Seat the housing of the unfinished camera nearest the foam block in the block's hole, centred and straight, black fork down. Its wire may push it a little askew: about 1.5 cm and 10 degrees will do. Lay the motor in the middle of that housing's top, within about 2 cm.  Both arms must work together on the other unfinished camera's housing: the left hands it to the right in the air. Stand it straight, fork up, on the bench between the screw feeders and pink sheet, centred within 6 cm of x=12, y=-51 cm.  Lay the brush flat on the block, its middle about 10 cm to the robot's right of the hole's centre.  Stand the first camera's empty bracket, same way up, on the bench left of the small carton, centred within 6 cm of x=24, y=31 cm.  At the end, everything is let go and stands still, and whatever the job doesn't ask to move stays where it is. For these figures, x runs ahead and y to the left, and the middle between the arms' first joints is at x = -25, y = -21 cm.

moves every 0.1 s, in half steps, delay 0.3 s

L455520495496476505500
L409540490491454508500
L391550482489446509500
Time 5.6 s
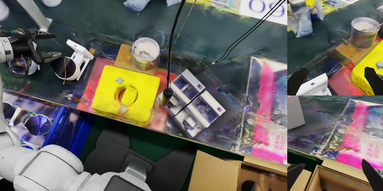C576 R629702211496559581600498506082e556670134 L418672346569558544554499416083e382663243

L391550482487446510500e499506433
L392550484488446512500e501504441
L391554480487446513500
L440532485494470506500
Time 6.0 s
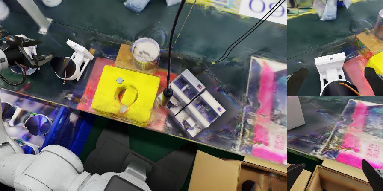C576 R629702211496559581600498506082e556670134 L400679345549564559578498437083e383667235

L485508495500492500500
hold
hold
hold
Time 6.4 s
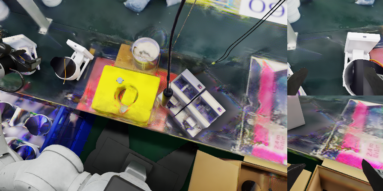C576 R629702211496559581600498506082e556670134 L383687342527571565592500462083e384669227

hold
R456488524504488502491 L512526497496504500484
R413476549508476505491 L524552497494510501484
R391472559510470505486e486480478 L528568497492512502476
R391474559510470505490e493470474 L527568495492510502483
R388480554506468506486 L529566501494510501480
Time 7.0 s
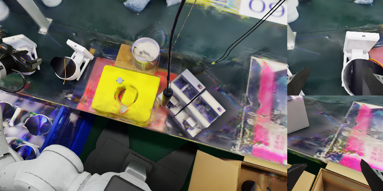C576 R623700214491557582599499511076e555670133 L385690342528571564592500460072e385669227

R390476558509468506490 L527566507494508501488
R391472559510468505486 L525560515496506500489
R391470559510470505491e518470487 L524554520498504501494
R391470559510470505486e528462485 L518540522
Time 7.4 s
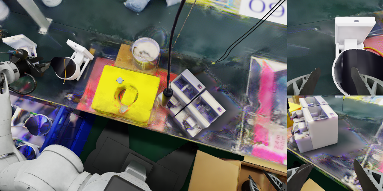C576 R601695226472550582595501532058e554667130 L391703342531575559588500453045e386671228

R387480553506468506490 L514530519e500500516
R386474555509468506486 L507516512500502500464e496496509
R390470558510468505491 L502506503498502501464
R390470558510468505486e555486525 L498500501498500501479
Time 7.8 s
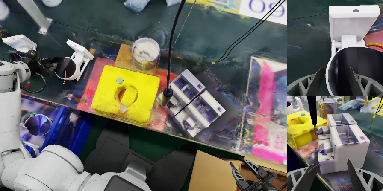C576 R580688238453543577586502551041e557664130 L395713346532575557587499452036e388673231

R390470558511470507490e564484531 L498500501500500500484
R433484532507480503495 L500500500500500500484
R477494509503492501500 L500500500500500500484
hold
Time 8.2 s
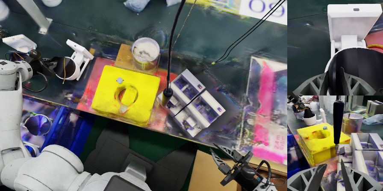C576 R558683250436535568573501569023e565663134 L396714347532576557587499451017e387673232

hold
hold
R457496510503492505500 L498472497
R415492522505484511500 L498442492
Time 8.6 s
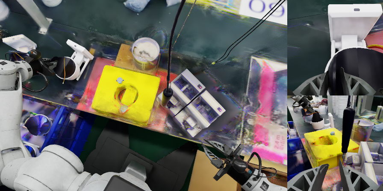C576 R552681253431533565569500573020e570662136 L396714347532576557587499451017e387673232

R391488525507478515500 L500408488
R394488525508478514500 L502394485499502498490
R394488525508478514500 L528408462490500480490
R392488523508478514500 L552430443482498462490
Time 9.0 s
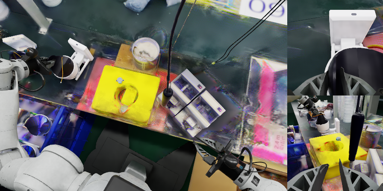C576 R542680256426528561564502577020e572663139 L395707345533576556588498452017e386671231

R391486525508478514500 L562460432477498451490
R392486526508478514500 L563482419469496449490e455394441
R395486527508480514500 L566494413465496446490e471412445
R397488528508480514500 L569496413466496444490e483434449
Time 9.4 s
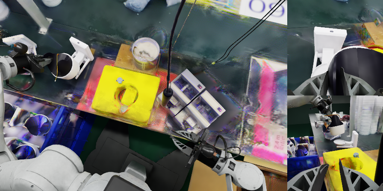C576 R520679261415517550551503586020e577668149 L403689338547572552585478453017e381662228

R396486526508480514500 L560500419469496449490
R398488525508480514500 L559500424470496450490
R404488523506482513500 L563494426473496448490e504478460
R410490525505484511500 L563496426473496448490
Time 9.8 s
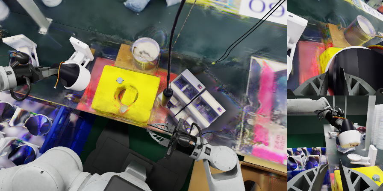C576 R499676266408506538538502592020e573681163 L417686323572557539569438463017e375648218

R419492521504490507500e450536556 L563496426470496448490
R427494519502494503500e452528544 L564490428472496447490e509484464
R435494516 L566488427472496447490e506474468
R439496516 L565494425470498448490
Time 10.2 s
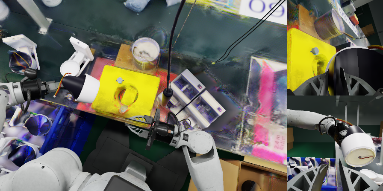C576 R480674271404497527527500596020e564691178 L430684308589534532541411480017e377645210

R465498507 L537498456484498470490
R488498500 L511500487495498491490e501494495
L500496500e497492502
hold
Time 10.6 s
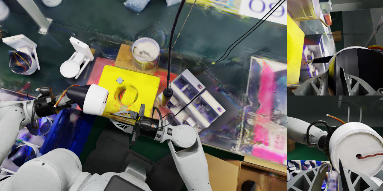C576 R468673274403495525525500597020e557694184 L443682295595506530507400498017e378643204

hold
L503496501
hold
hold
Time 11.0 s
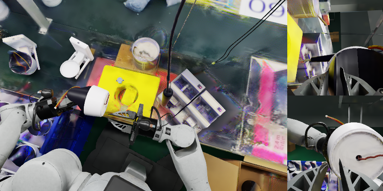C576 R467673274403495525525500597020e556695185 L443682294595505531505400500017e379643203

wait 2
R496500500
R491498501
R491498501
R493498500501502502500
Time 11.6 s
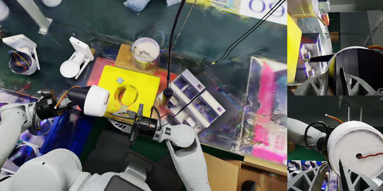C576 R467673275403495525525500597020e556695185 L443682294595505531505400499017e379643203

R493498500
R490498499
R488498500498502501500
R493500500
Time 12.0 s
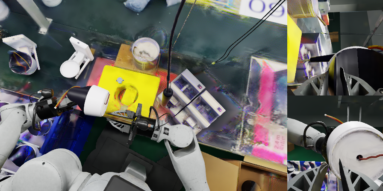C576 R465673275404495526526500597020e555695185 L443682294595505531505400499017e379643203

R492500498
R491500501
R490498499
R491500501500502500500
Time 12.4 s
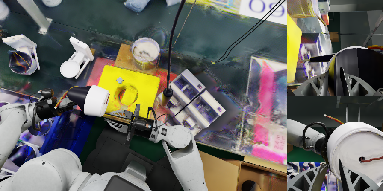C576 R464673275404495527527501596020e554695185 L443682294595505531505400499017e379643203

R491500501
R493500500
R494498501
R496500500498500501480
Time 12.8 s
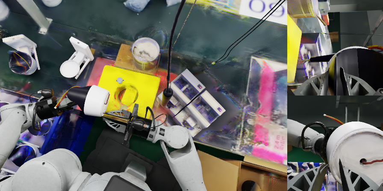C576 R462673275404495528528500596020e553696185 L443682294595505531505400499017e379643203

R498502501498500501480
R500502500500500500492
hold
hold
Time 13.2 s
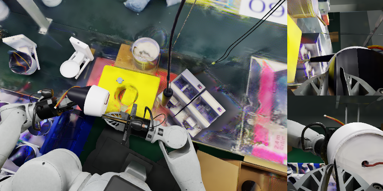C576 R461672275404495528528501596006e552696185 L443682294595505531505400499017e379643203

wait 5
R500500500
hold
R502500499
R503498498
R505498497
R503498498
hold
hold
L498500501500500500520
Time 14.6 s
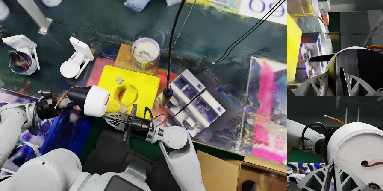C576 R461673275404495528528501596003e553696185 L444682294595505531505400500017e379643203

L498500501500500500520
L498502501500500500516
R502496499
hold
hold
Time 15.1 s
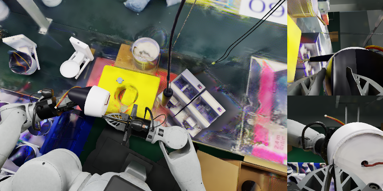C576 R461673275404495528528501596003e553696185 L444681294595504531505400499034e379643203

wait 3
L449498486499498503500
L399496473499496505500
R509506511504492479497 L381510497492476526500
R518512522504484457497 L391518522488464542500e518444449
R525510534509482450497 L413514530486460546506e525456445
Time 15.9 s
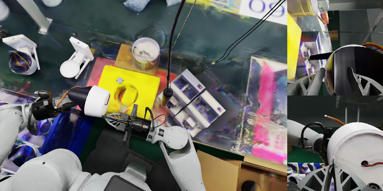C576 R461672275404495528528501596003e554695186 L438681292595505530505400499036e379641201

R524512532509482450497 L425516534485460549506
R524514532506482449497 L431512537487460548506
R523512530506482449497 L432510539489460547500
R524510532508482448497 L434508538489462547505e519508474
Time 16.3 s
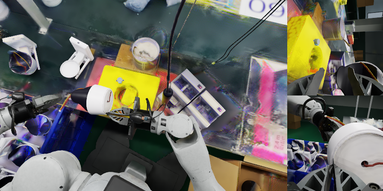C576 R465675278404521518516492598003e561690201 L417685296579535550533406513039e382633193

R524512532508480448497 L436510537487462548500e510510489
R524512535508480448497 L438508540489462547505
R526512535508482448497 L442510540488464545500
R525512534508482448497e503378582 L445514536486464546500e470514544
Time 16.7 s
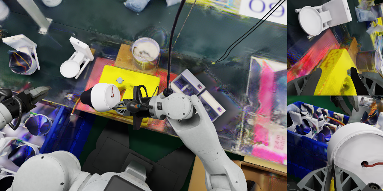C576 R470678283416554506498485599003e569676222 L401689305544564563557426536046e386632187

R525512534506484449497e494370574 L447512540486464546500e463530562
R531514535507482446497 L450508545488466545505
R531514535507482446497 L451510546486468546505
R529512536508482448497 L450516545484466547506e456522632
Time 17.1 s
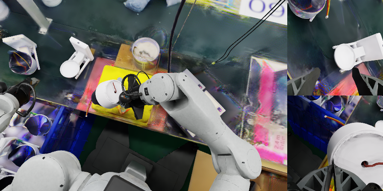C576 R475681289440580499479485597003e569655239 L386693312498578562563453561050e382633193

R528512534508482448497e440388539 L447518544484466547500e469528645
R531512535508482448497e430378531 L451514551488466545505
R536510539509484445497 L446514549486466546500
R524506528506492468497 L473508533491482527500e504496598
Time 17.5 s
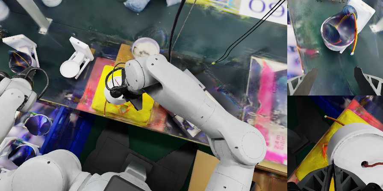C576 R481684295473596496461493592003e561634250 L371695319454576546554482582056e374635216

R510500513503498489497 L498502515498498508500e503508528
R507500507
R503498505
hold
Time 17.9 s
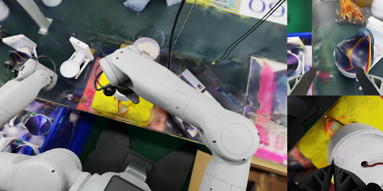C576 R485685299500600499451501587003e549618254 L363697327429564530540500592060e372635240

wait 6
R497522502499498498497 L488510512504486491491
R490544504498494497497 L476522526509470480491
R493556500 L469524538511466477486
R497554499e494500501 L469524538511466477491
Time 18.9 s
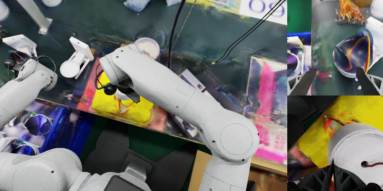C576 R485686300501600499451501587003e548617255 L363698327430565530538499593058e372636241

R501548497e496490500 L468530531509470480490
R505540501 L468534529508478486494
R503534501 L469540519505486492495
R499530498 L471542513502492496500
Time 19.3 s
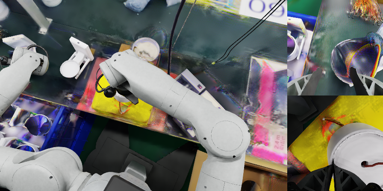C576 R484696300501600498449503586003e546620255 L357704332436574519514487598043e374637248

R499522498e496490500 L476534507
R499516498e495482499 L483524506
R504506500502500499514 L493512504500500500464
R502504499500500500513 L498502501500500500464
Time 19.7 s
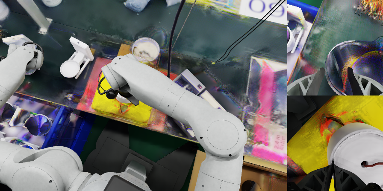C576 R484702300502600498449503586003e545621256 L351713336439578515504484599037e375636253

R502502499500500500510 L501498502500500500479
L502498503500500500485e501490506
L501498502499500498485
L501498502498500501485
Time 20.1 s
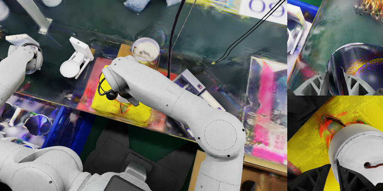C576 R484703300502600498449502586015e544619256 L349715336438577515504484599016e375636254

hold
hold
hold
hold
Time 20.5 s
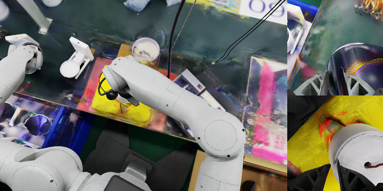C576 R484703300502600498449502586015e544619256 L349715336439578515504484599016e376635255

hold
hold
hold
R500482500 L500464500
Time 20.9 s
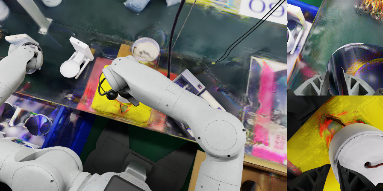C576 R484703300502600498449502586015e544619256 L349715336438577515503484599016e376634255

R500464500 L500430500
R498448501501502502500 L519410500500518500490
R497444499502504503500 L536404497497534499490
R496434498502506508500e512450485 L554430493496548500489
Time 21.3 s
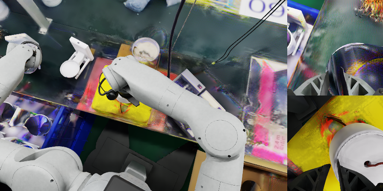C576 R485702300502600498449503586015e545618255 L349710336438577514503485599016e375635253

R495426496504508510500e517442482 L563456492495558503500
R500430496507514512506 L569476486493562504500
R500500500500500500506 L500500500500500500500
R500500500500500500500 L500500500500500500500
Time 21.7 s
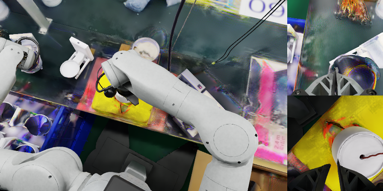C576 R484690299498600498453501588015e547611254 L358693337443577529532488594000e373638243

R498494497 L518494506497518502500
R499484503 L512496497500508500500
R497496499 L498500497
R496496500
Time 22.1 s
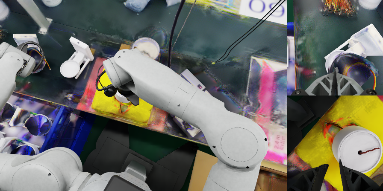C576 R484687299495600500456498590021e549608252 L363691337448577536547490588000e372639238

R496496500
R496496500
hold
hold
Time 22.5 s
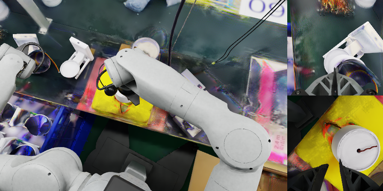C576 R484686299495600500457498590021e550607252 L364691337448577537548490587000e372639237

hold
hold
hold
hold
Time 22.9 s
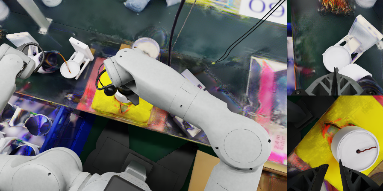C576 R484685299495600500457498590021e550607252 L364691336448577537548490587000e372639237

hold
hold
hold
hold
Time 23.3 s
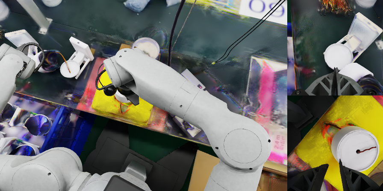C576 R484685299495600500457497590021e550607252 L364691336448577537548490587000e372639237

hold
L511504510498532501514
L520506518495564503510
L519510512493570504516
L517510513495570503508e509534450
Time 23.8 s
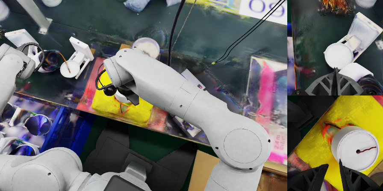C576 R484685299495600500457497590021e550607252 L364691337450577540553491584002e372639236

L517510513493570504515e510536463
L518508517496566500510
L519506519492568502514
L514510515488568507510
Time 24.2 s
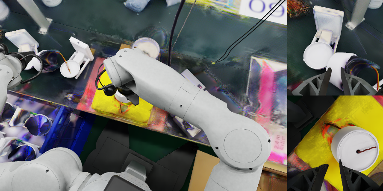C576 R484685299495600500457497590021e550607252 L370693341474578557589497545021e373641227

L518512517484572512513
L520518518478576518509
L523522519472580524511e499438590
L527528517468580529508e507464604
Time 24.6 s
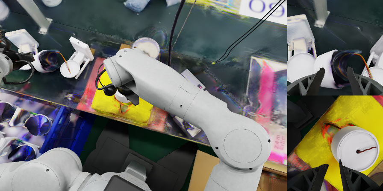C576 R484685299495600500457497590021e550607252 L375693345501580559600500498038e372639228

L529524520469576533509e517482609
L529520524470568535506
L531516528471560537507
L527518526470558539505
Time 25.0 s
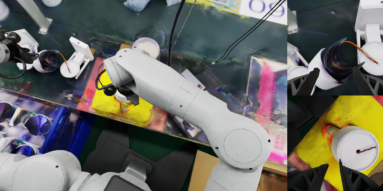C576 R484685299495600500457497590021e550607252 L378697348513591540584511448052e372629243

L530516526471558541506
L529518524471556541500
L532520525471556541506
L531518523471556541500
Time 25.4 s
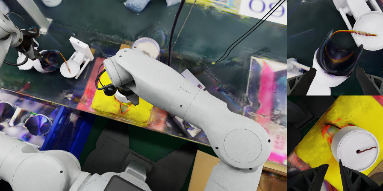C576 R484685299495600500457497590021e550607252 L382700352499599516549515414061e379627263

L523512514482532525500
L513506506494510506500e516488518
Le504488502
L500494504
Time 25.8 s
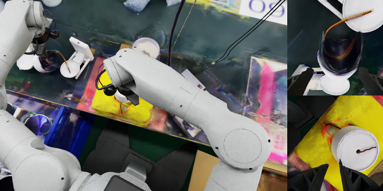C576 R484685299495600500457497590021e550607252 L387704357474597502510505401067e389627278

L505496504
hold
hold
hold
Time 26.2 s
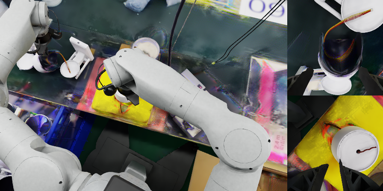C576 R484685299495600500457497590021e550607252 L388704357473596502508504400068e391625280

hold
hold
L497528514500498500485
L495556526502498499485
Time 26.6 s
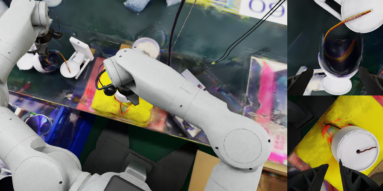C576 R484685299495600500457497590021e550607252 L388704357473596501508504400068e391625281

L492572526501498502477
L491574524498498501485
L486572516498498501490
L478568511
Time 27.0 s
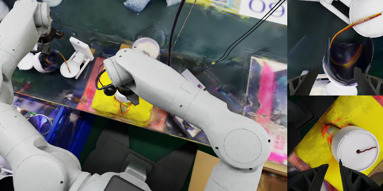C576 R484685299495600500457497590021e550607252 L388711361474597503509505401051e395626284

L479554501
L481536500499502505500
L490518499499502503463
L493504500499500503463
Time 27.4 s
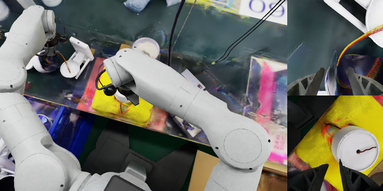C576 R484685299495600500457497590021e550607252 L386725364476597502511505401037e403628291

L498500501501500502478
L500500500501500502484
L500500500500500500484
L497500499500500500485
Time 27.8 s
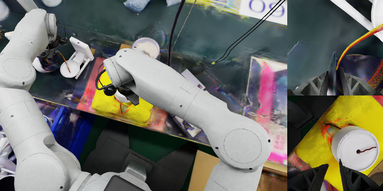C576 R484685299495600500457497590021e550607252 L384729364474597502510505401017e407628293

hold
hold
hold
hold
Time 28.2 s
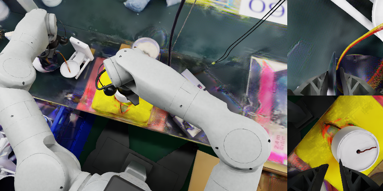C576 R484685299495600500457497590021e550607252 L384729364474596502510505401017e407628293

R497484495502508508500 L498472501
R493468488505516516500 L499444498
R492462484507518519507 L504414502
R490462480510518520507 L507400503
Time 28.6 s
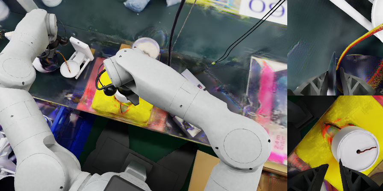C576 R484685299494600501458497591021e551607251 L384728364473596502510505401017e406627293

R490466480508518521508 L532396495507502484490e456444459
R491468477506518522500e551506476 L555402483509506473490e437454440
R492470479508518521506e550510474 L582412469511508460490
R495468480510518520500 L601422466516510453490
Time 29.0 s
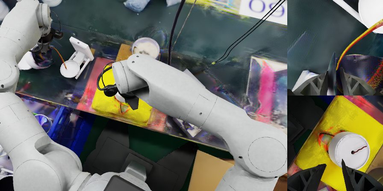C576 R482677296481598508472487595028e560607248 L385712363474597502509504401017e400620288

R491468477506520522506 L609432459515512448490
R491470477506520522500 L615432458516512446490
R491470477508518521506 L614434456515512448490
R491470477507518524500e538510470 L613438455515514451490
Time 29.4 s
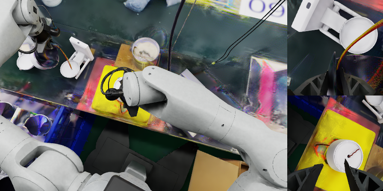C576 R480670293469593518489478597036e570610243 L400696355500600509505509400017e386620273

R491470477507518524506e535478462 L610444449513516457490
R500470484510520517500 L607450444511516460490
R497472480509520518505 L606456440508518467490e491526463
R495470480508520521500 L607460437507518470490e490510469
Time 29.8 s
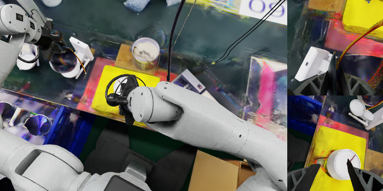C576 R478664289456586528508473596043e578616238 L423684345534593516499517401017e379639261

R499484487505510511500e515486479 L602474429504520479490
R500496493e505468485 L602480429502520480490
R505502501 L604478429503522482490
R503502501 L606478428504524484490e495490496
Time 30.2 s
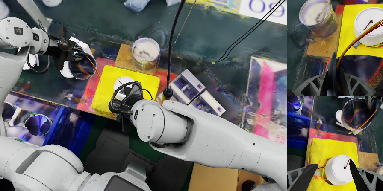C576 R477658286450577539526470592049e583615233 L445675333557581516492524403017e378647255

Re497464488 L606478428505524485490e495480503
Re495454484 L601484424503524489490
R507502503 L561492454501514495490
L518496484
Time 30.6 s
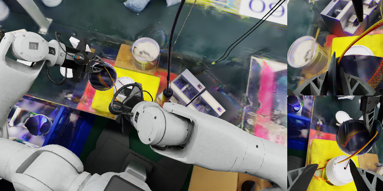C576 R477657285450577540526470592049e584611231 L467670319569572508481529406017e378649253

hold
hold
hold
hold
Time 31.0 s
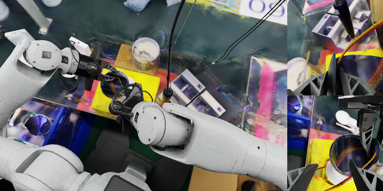C576 R477658286451577540526469592049e584607230 L477668312572569503475531408017e378647254

hold
hold
hold
hold
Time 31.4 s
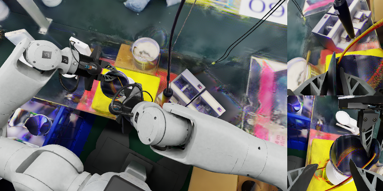C576 R477657286450577540526469592049e583606229 L477668311572569503475531408017e378647254

R486528516501500502490
R471554534503502501490
R463572535498502501491e460510546
R460570534e456504543
R473554528
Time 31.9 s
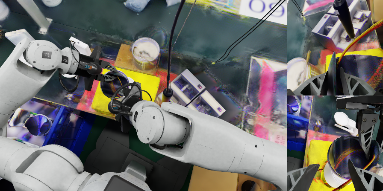C576 R475660288450576541526468591042e582606231 L477668311572569503475531408017e378647254

R478540521
R487520510500500500464
R495508503500500500464e493494504
R499500503500500500479e496490500
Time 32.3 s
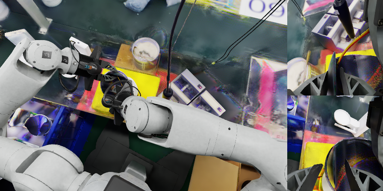C576 R468672294450576541527468591036e575608239 L477668311572569503475531408017e378647254

R498500501499500498484
R498500501500500500484
R498500501500500500484
hold
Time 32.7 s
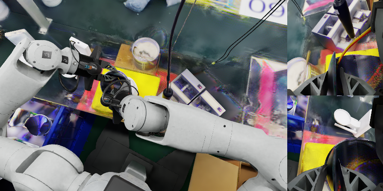C576 R467674295450576541527469591017e574608240 L477668311572569503475531408017e378647254

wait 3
L502500499499500498520
L502500499499500498520
L500502500500500500516
hold
hold
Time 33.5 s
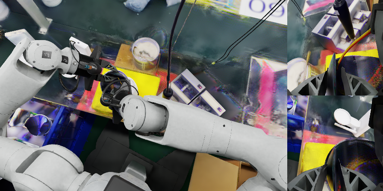C576 R467674295450576541527469591017e573608240 L477668311572569503475531408027e378647254

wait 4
L479480504
L458460504502502499500
R530496456487508498490 L464464517504502500500
R560490410474516495490e542468451 L480480524504502500500
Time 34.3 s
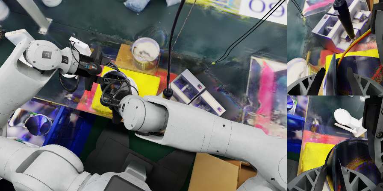C576 R467674295450576541527469591017e574608240 L476668311572569503475530408036e378647254

R579486395474516495490e556460426 L508508533506504499500
R588488406479512496490 L531530540508506498500e498450527
R601496420483508499490 L541544536505508501500e501438537
R608500427486504499490 L540552534503508505500
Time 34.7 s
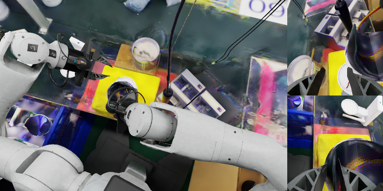C576 R475673283454582534534481592017e579606233 L471663315573568503473533410036e378646255

R616504436488504500490e564510363 L541548536504508502500
R617506443491502501490e552516351 L541548536505508501500
R622506451492504502490 L540550534504506502505
R624508457493506504490 L539552533505506504505
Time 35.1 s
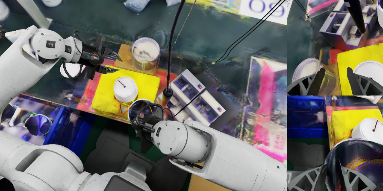C576 R496672267456586525538492592017e593606211 L480670323574567504469539413036e379635262

R625508466495510503490 L538552535505508504500
R624510473497512502490 L540554534505508504500
R627510486498516501490 L538556535505508504500
R630510494497520502490 L540556532505508504500
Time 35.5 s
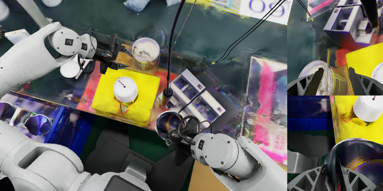C576 R521674257455587522540498592017e600613182 L489679331575566504466544417040e385621273

R628512499499522503490 L524536520
R631514504501524502490 L508516502
R629522503498524501490
R626532503498526501490
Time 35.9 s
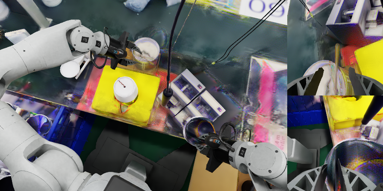C576 R547676254457587525549499587017e598623162 L496688338575566503461547421040e396612283

R610562501499524503490
R597584502499522503490
R569610498498518501490
R547624497497514499490
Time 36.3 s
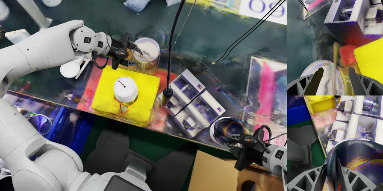C576 R573681255462587532562499578017e596629155 L497689338574567502460547421040e398612285

R529634494495512503490
R525632494495510503490
R513584490496506500490
R503532489
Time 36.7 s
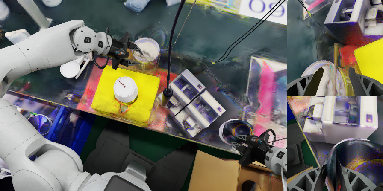C576 R587703257466586538571498570017e596630155 L497689338574567502460547421040e398612285

hold
hold
hold
hold
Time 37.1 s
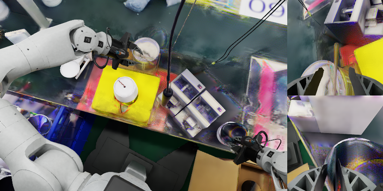C576 R590716256467587537574499567017e597629159 L497689338574567502460547421040e399612285

R496516498 L521518499499508498491
R496530498 L542534496499518498491
R498532497 L547548492498514501494
R501530497 L547550492
R501524497 L535538493
R500520496 L525526494
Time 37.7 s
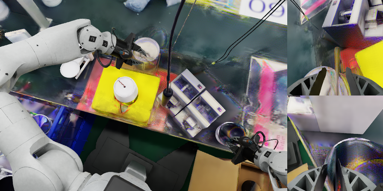C576 R589719256467587538574499568017e598628160 L502693338575566497456547424032e404612289

R501510497498500501518 L511512498500500500469
R502504499498500501518 L503504498500500500469
R502500499498500501514 L500500500500500500483
L499500498500500500493
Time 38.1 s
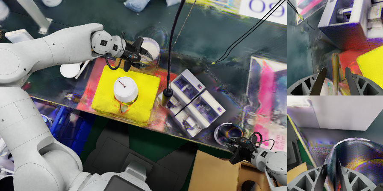C576 R589724256467587537574499568018e599628162 L509699337575566496455547424024e411613294

L501500497500500500493
L499500498500500500493
hold
hold
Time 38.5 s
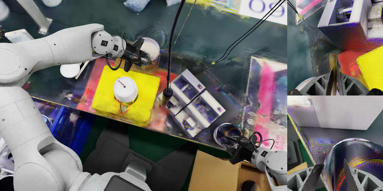C576 R589724255466587537573500568033e599628163 L509699337575566496455547424008e411613294

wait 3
R506484494 L508474490
R512468485 L516446481
R518450484 L511416479502508503493
R520442483 L499404479504516510493
R525434483 L485430479508530521493
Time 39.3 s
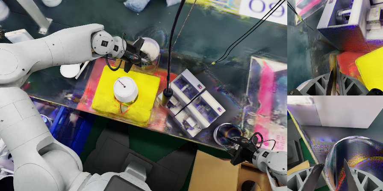C576 R590722254466587535573501568033e598628161 L509697335574567496454546424008e411611293

R528428481 L472466470510542531493
R530426480 L468492470510548536493
R529426478 L468498470510548536493
R517456490 L469504468511546538493
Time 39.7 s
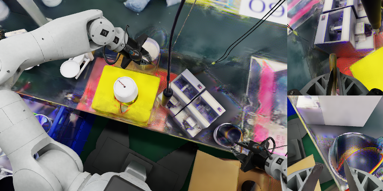C576 R594711249466587535573502568033e595631153 L507684329564576486437541434008e410605290

R508484502 L471506464513548537493
L471510457514550534493
L473514448515550533493
L479520431521552527493
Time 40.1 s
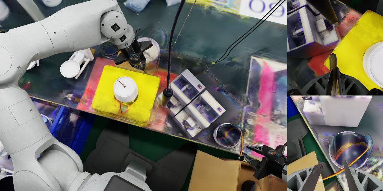C576 R598700245466587536574501568033e592634148 L499684322534591474410523463008e419598292

L486526420524552520493
L497538403529548508493
L508548394531546500493
L529564405521534499493
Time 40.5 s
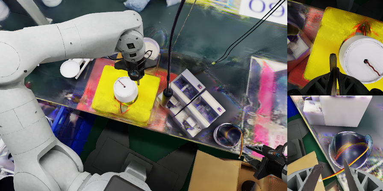C576 R598700245466587536574501568033e592634148 L493688311504598481400505500008e426592291

L546578425512522500493
L528554457504512502493e551524523
L504520479e515516512
hold
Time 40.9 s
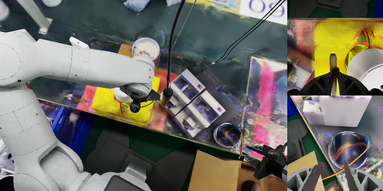C576 R598700245466587536574500568033e592634148 L497699293501600499404501526008e430589291

hold
hold
L503538501
L503576501
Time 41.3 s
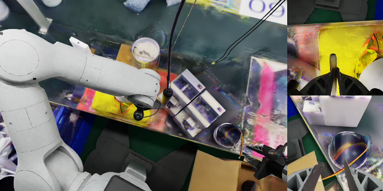C576 R598700245466587536574500568033e592634148 L499704289500600500405500530008e436593293

L498592492
L498586492
L499562494
L497540495
L498518497500500500517
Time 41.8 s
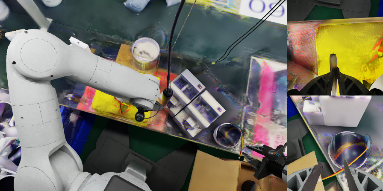C576 R598700245466587536574500568033e592634148 L500717290501600501405501530008e440598297

L498506497500498500517
L499500498500500500513
hold
hold
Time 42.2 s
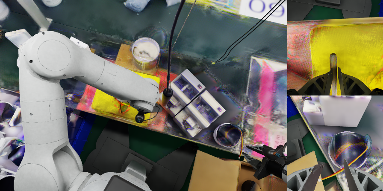C576 R598700245466587536574500568033e592634148 L500724290500600500404500530016e444603299

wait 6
L500466500
L500432500
L496400512
L486388520
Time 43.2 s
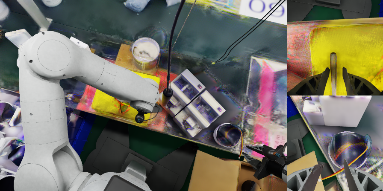C576 R598700245466587536574500568033e592634148 L499723289500600500405500530024e443602298

L469400545501486497500
L451416562498476497500
L436454583493456497510e403514479
L435484596491442496510e418532489
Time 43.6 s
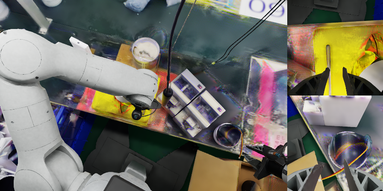C576 R598700245466587536574500568033e592634148 L496705291499600499404499529024e433594293

L428502598489436497513
L427506596489436497508
L427506596489434497511
L427508596487434498508
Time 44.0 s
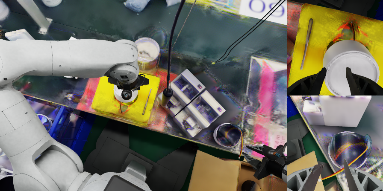C576 R598700245466587536574500568033e592634148 L483697307501600494400501498034e417595289

L449548566490452499507
L469586538496468500500
L483564506496486500500
L492524498
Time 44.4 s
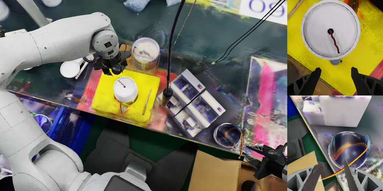C576 R598700245466587536574500568033e592634148 L470699326507599488410501456048e410600289

hold
hold
hold
hold
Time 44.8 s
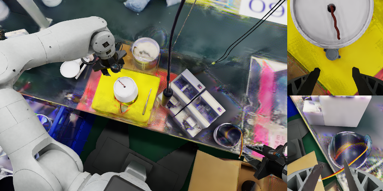C576 R598700245466587536574500568033e592634148 L467708328509599486415500447050e411605291

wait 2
L507524493
L517550485
L514564480
L509564480
L504550488
L502536492
L501518497499500503460
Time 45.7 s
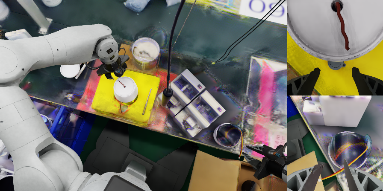C576 R598700245466587536574500568033e592634148 L470717327510599487415501447050e414607293

L499506498499500503460
L502500499501500502464
L502500499500500500475
L502500499500500500475
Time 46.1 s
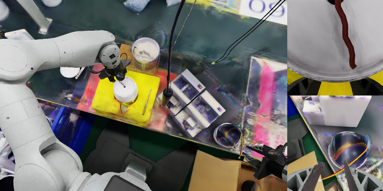C576 R598700245466587536574500568033e592634148 L470724325509599486415500447031e416610295

L502500499500500500475
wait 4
L494496509
L488494519
L485474525
L487454522
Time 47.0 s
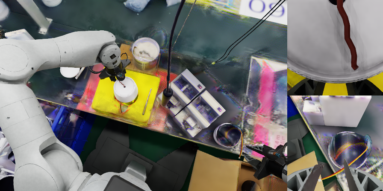C576 R598700245466587536574500568033e592634148 L470723325508599487415500447026e416609295

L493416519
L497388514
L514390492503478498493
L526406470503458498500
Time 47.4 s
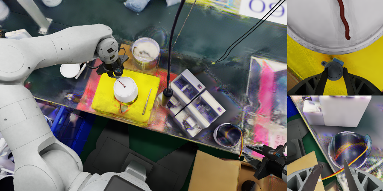C576 R598700245466587536574500568033e592634148 L468717329508599486415499447016e415607294

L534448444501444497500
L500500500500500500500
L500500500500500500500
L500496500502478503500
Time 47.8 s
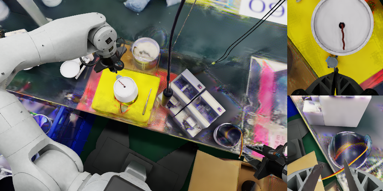C576 R598700245466587536574500568033e592634148 L471698325510599489429499429000e408601288

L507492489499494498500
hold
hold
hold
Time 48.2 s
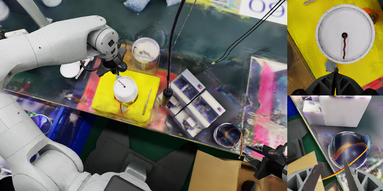C576 R598700245466587536574500568033e592634148 L472697323510599490434499425000e407600287

hold
L497502507503522501514
L496506512504544500513
L493510516504552502523
L492512517505550504514
L492526517505550504519
L493538516504552502513
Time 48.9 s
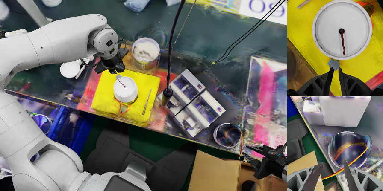C576 R598700245466587536574500568033e592634148 L471698325509599489420501441016e408600288

L492562514504552502517
L493582511504550502511
L494556501500528504506
L495522496499508503500
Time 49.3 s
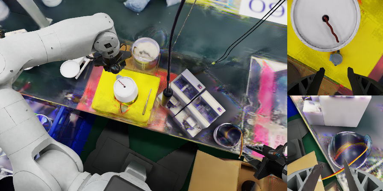C576 R598700245466587536574500568033e592634148 L470704329504599491403502475040e413601291

hold
hold
hold
hold
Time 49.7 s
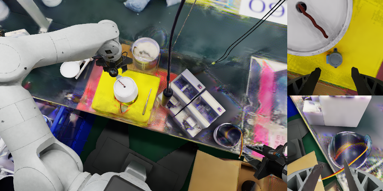C576 R598700245466587536574500568033e592634148 L469712330501600492400501492048e416605294

L501534495
L501566490498500501500
L497564488
L496544493
L499522498501500502460
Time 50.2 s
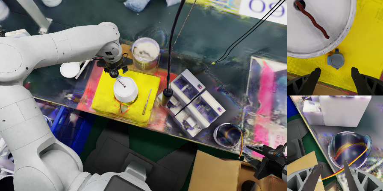C576 R598700245466587536574500568033e592634148 L470716329502600492400501493048e417606294

L500508500501498502460
L501500502500500500467
L500500500500500500472
L500500500500500500472
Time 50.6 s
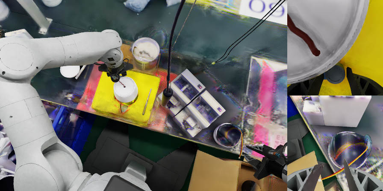C576 R598700245466587536574500568033e592634148 L469724328501600491400500492032e419609296

L501500502500500500472
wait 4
L499480503
L497460507500498500490
L498440508502484499490
L497430507502472499490
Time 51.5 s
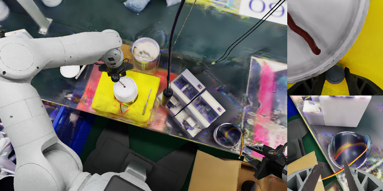C576 R598700245466587536574500568033e592634148 L469723328501600491400500492029e419609296

L497422507502468499490
L500420507502466499490
L507426496502456499490
L513434483502450499490
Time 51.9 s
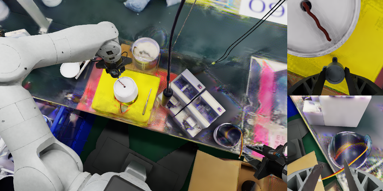C576 R598700245466587536574500568033e592634148 L469712329502600491402500479029e415604293

L523460460499446498490
L530484446501442497490
L536498436499442498490
L537500433499444498490
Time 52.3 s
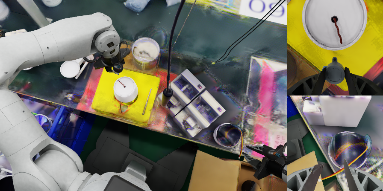C576 R598700245466587536574500568033e592634148 L470698327504600492415500447029e411600289

L527510448500458500490e486520499
L518520461499472498490e490524506
L510528478497486499490
L501528490
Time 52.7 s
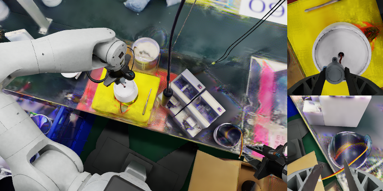C576 R598700245466587536574500568033e592634148 L477698315507600496445501417029e408600287

L499516498500500500516
L499506498500500500516
L499500498500500500514
hold
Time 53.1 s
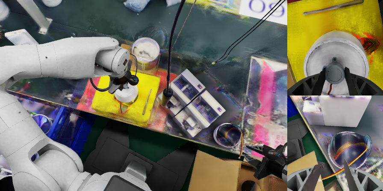C576 R598700245466587536574500568033e592634148 L479702312508600496453500412029e407603288

hold
hold
hold
hold
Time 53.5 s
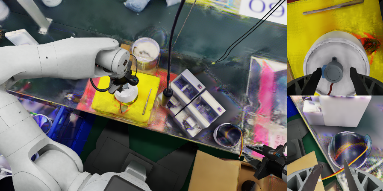C576 R598700245466587536574500568033e592634148 L479703312508600496453500412044e407603288

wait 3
L486460511500490496513
L471420522502482492513
L438452540508460479509
L407502547510440470500
L393528540507432465500
L400524540509434464500
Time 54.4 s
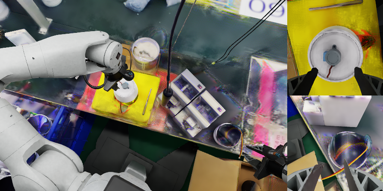C576 R598700245466587536574500568033e592634148 L474694315512599498462503408056e399607282

L404526542508432460500e470710352
L392532542508428460500
L379542539505430466505
L382540537506432468505
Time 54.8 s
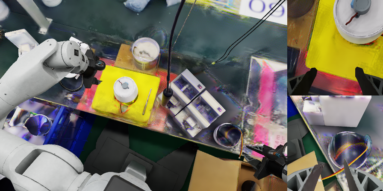C576 R598700245466587536574500568033e592634148 L452698324528595515506514401058e379641259

L381536540507432470500
L381534540506432468500e543566436
L383532543508434467500e550562455
L383532543507434470500
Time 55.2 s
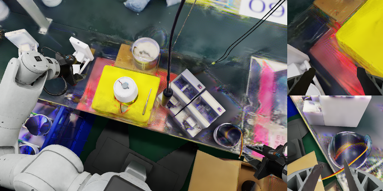C576 R598700245466587536574500568033e592634148 L429705333537585537555512417063e383665235

L433518525505460481500
L482504509502488492500
hold
hold
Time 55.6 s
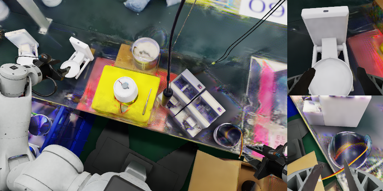C576 R598700245466587536574500568033e592634148 L406711341532575557587501450063e391677227

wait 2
L507528519
L518556538
L525570545
L526566547
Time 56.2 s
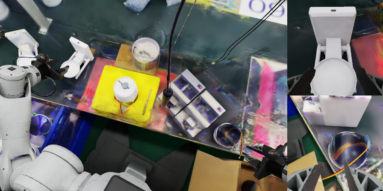C576 R598700245466587536574500568033e592634148 L405712343532574559588500453063e394679227

L529566551
L530564552
L525548541
L519532531
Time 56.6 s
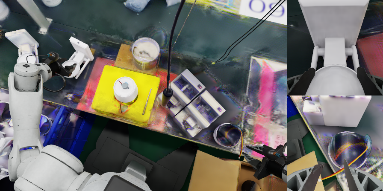C576 R598700245466587536574500568033e592634148 L410726351532574559588500453063e398683234

L509514518503502501460
L503504505500502500460
L498500501500500500460
L498500501500500500461
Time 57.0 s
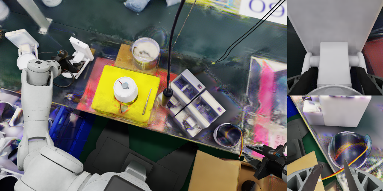C576 R598700245466587536574500568033e592634148 L414735359532574559588499452056e401685241

L500500500500500500461
L500500500500500500461
hold
hold
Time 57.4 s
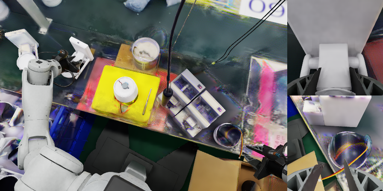C576 R598700245466587536574500568033e592634148 L414735359533574559588499452041e402685242

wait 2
L505474509
L510450517
L529448555
L546464582
L559480600
L560484606
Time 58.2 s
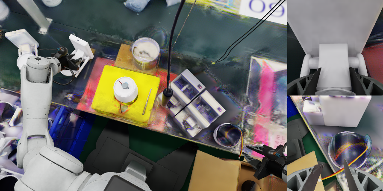C576 R598700245466587536574500568033e592634148 L416730362533575558588499452041e402684245

L545508578
L527528549
L511538519
L509528506
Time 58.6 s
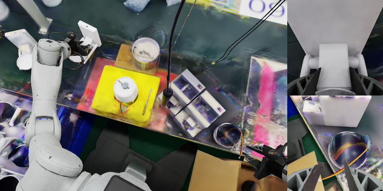C576 R598700245466587536574500568033e592634148 L426729379533574558588499452041e407682261

L502512503500500500523
L503504501500500500523
L503498501500500500519
hold
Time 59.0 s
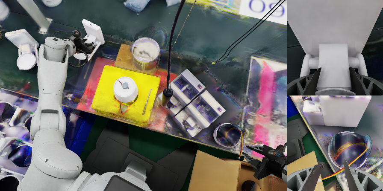C576 R598700245466587536574500568033e592634148 L428735383533574559588499452041e411681266

hold
hold
hold
hold
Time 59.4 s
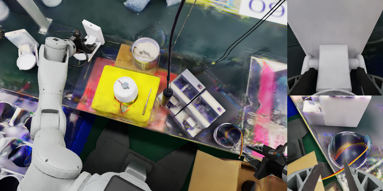C576 R598700245466587536574500568033e592634148 L428735383533574559588499452062e411682265

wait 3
L491482485
L484462470
L470444455
L462434446
L459428441
L458426439
L465442451
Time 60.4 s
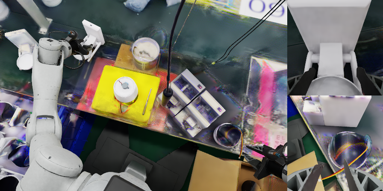C576 R598700245466587536574500568033e592634148 L425726377533574558588498452062e406682259

L472456461
L486478478
L493492493
hold
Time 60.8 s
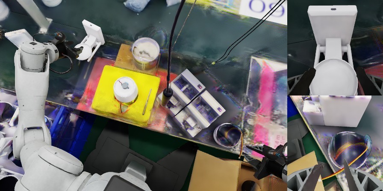C576 R598700245466587536574500568033e592634148 L419713366533574559588499452062e399680251

hold
hold
hold
hold
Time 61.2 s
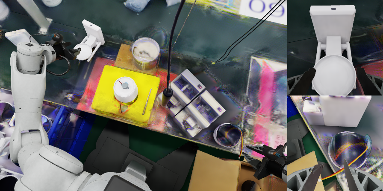C576 R598700245466587536574500568033e592634148 L418711364533574559588499452062e397680249

hold
hold
hold
hold
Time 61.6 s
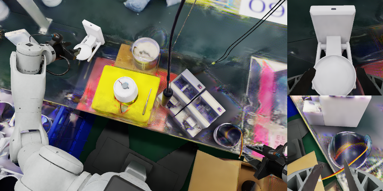C576 R598700245466587536574500568033e592634148 L418711364533574559588499452062e397680249

hold
hold
hold
hold
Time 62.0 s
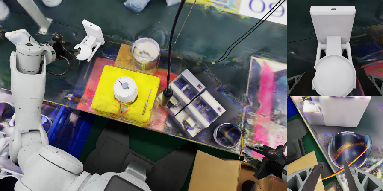C576 R598700245466587536574500568033e592634148 L418711364533574559588499452062e397680249

hold
hold
hold
hold
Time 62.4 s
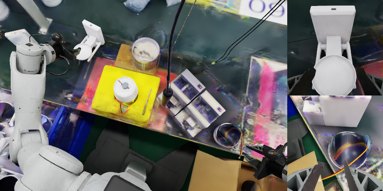C576 R598700245466587536574500568033e592634148 L418711364533574559588499452062e397680249

done
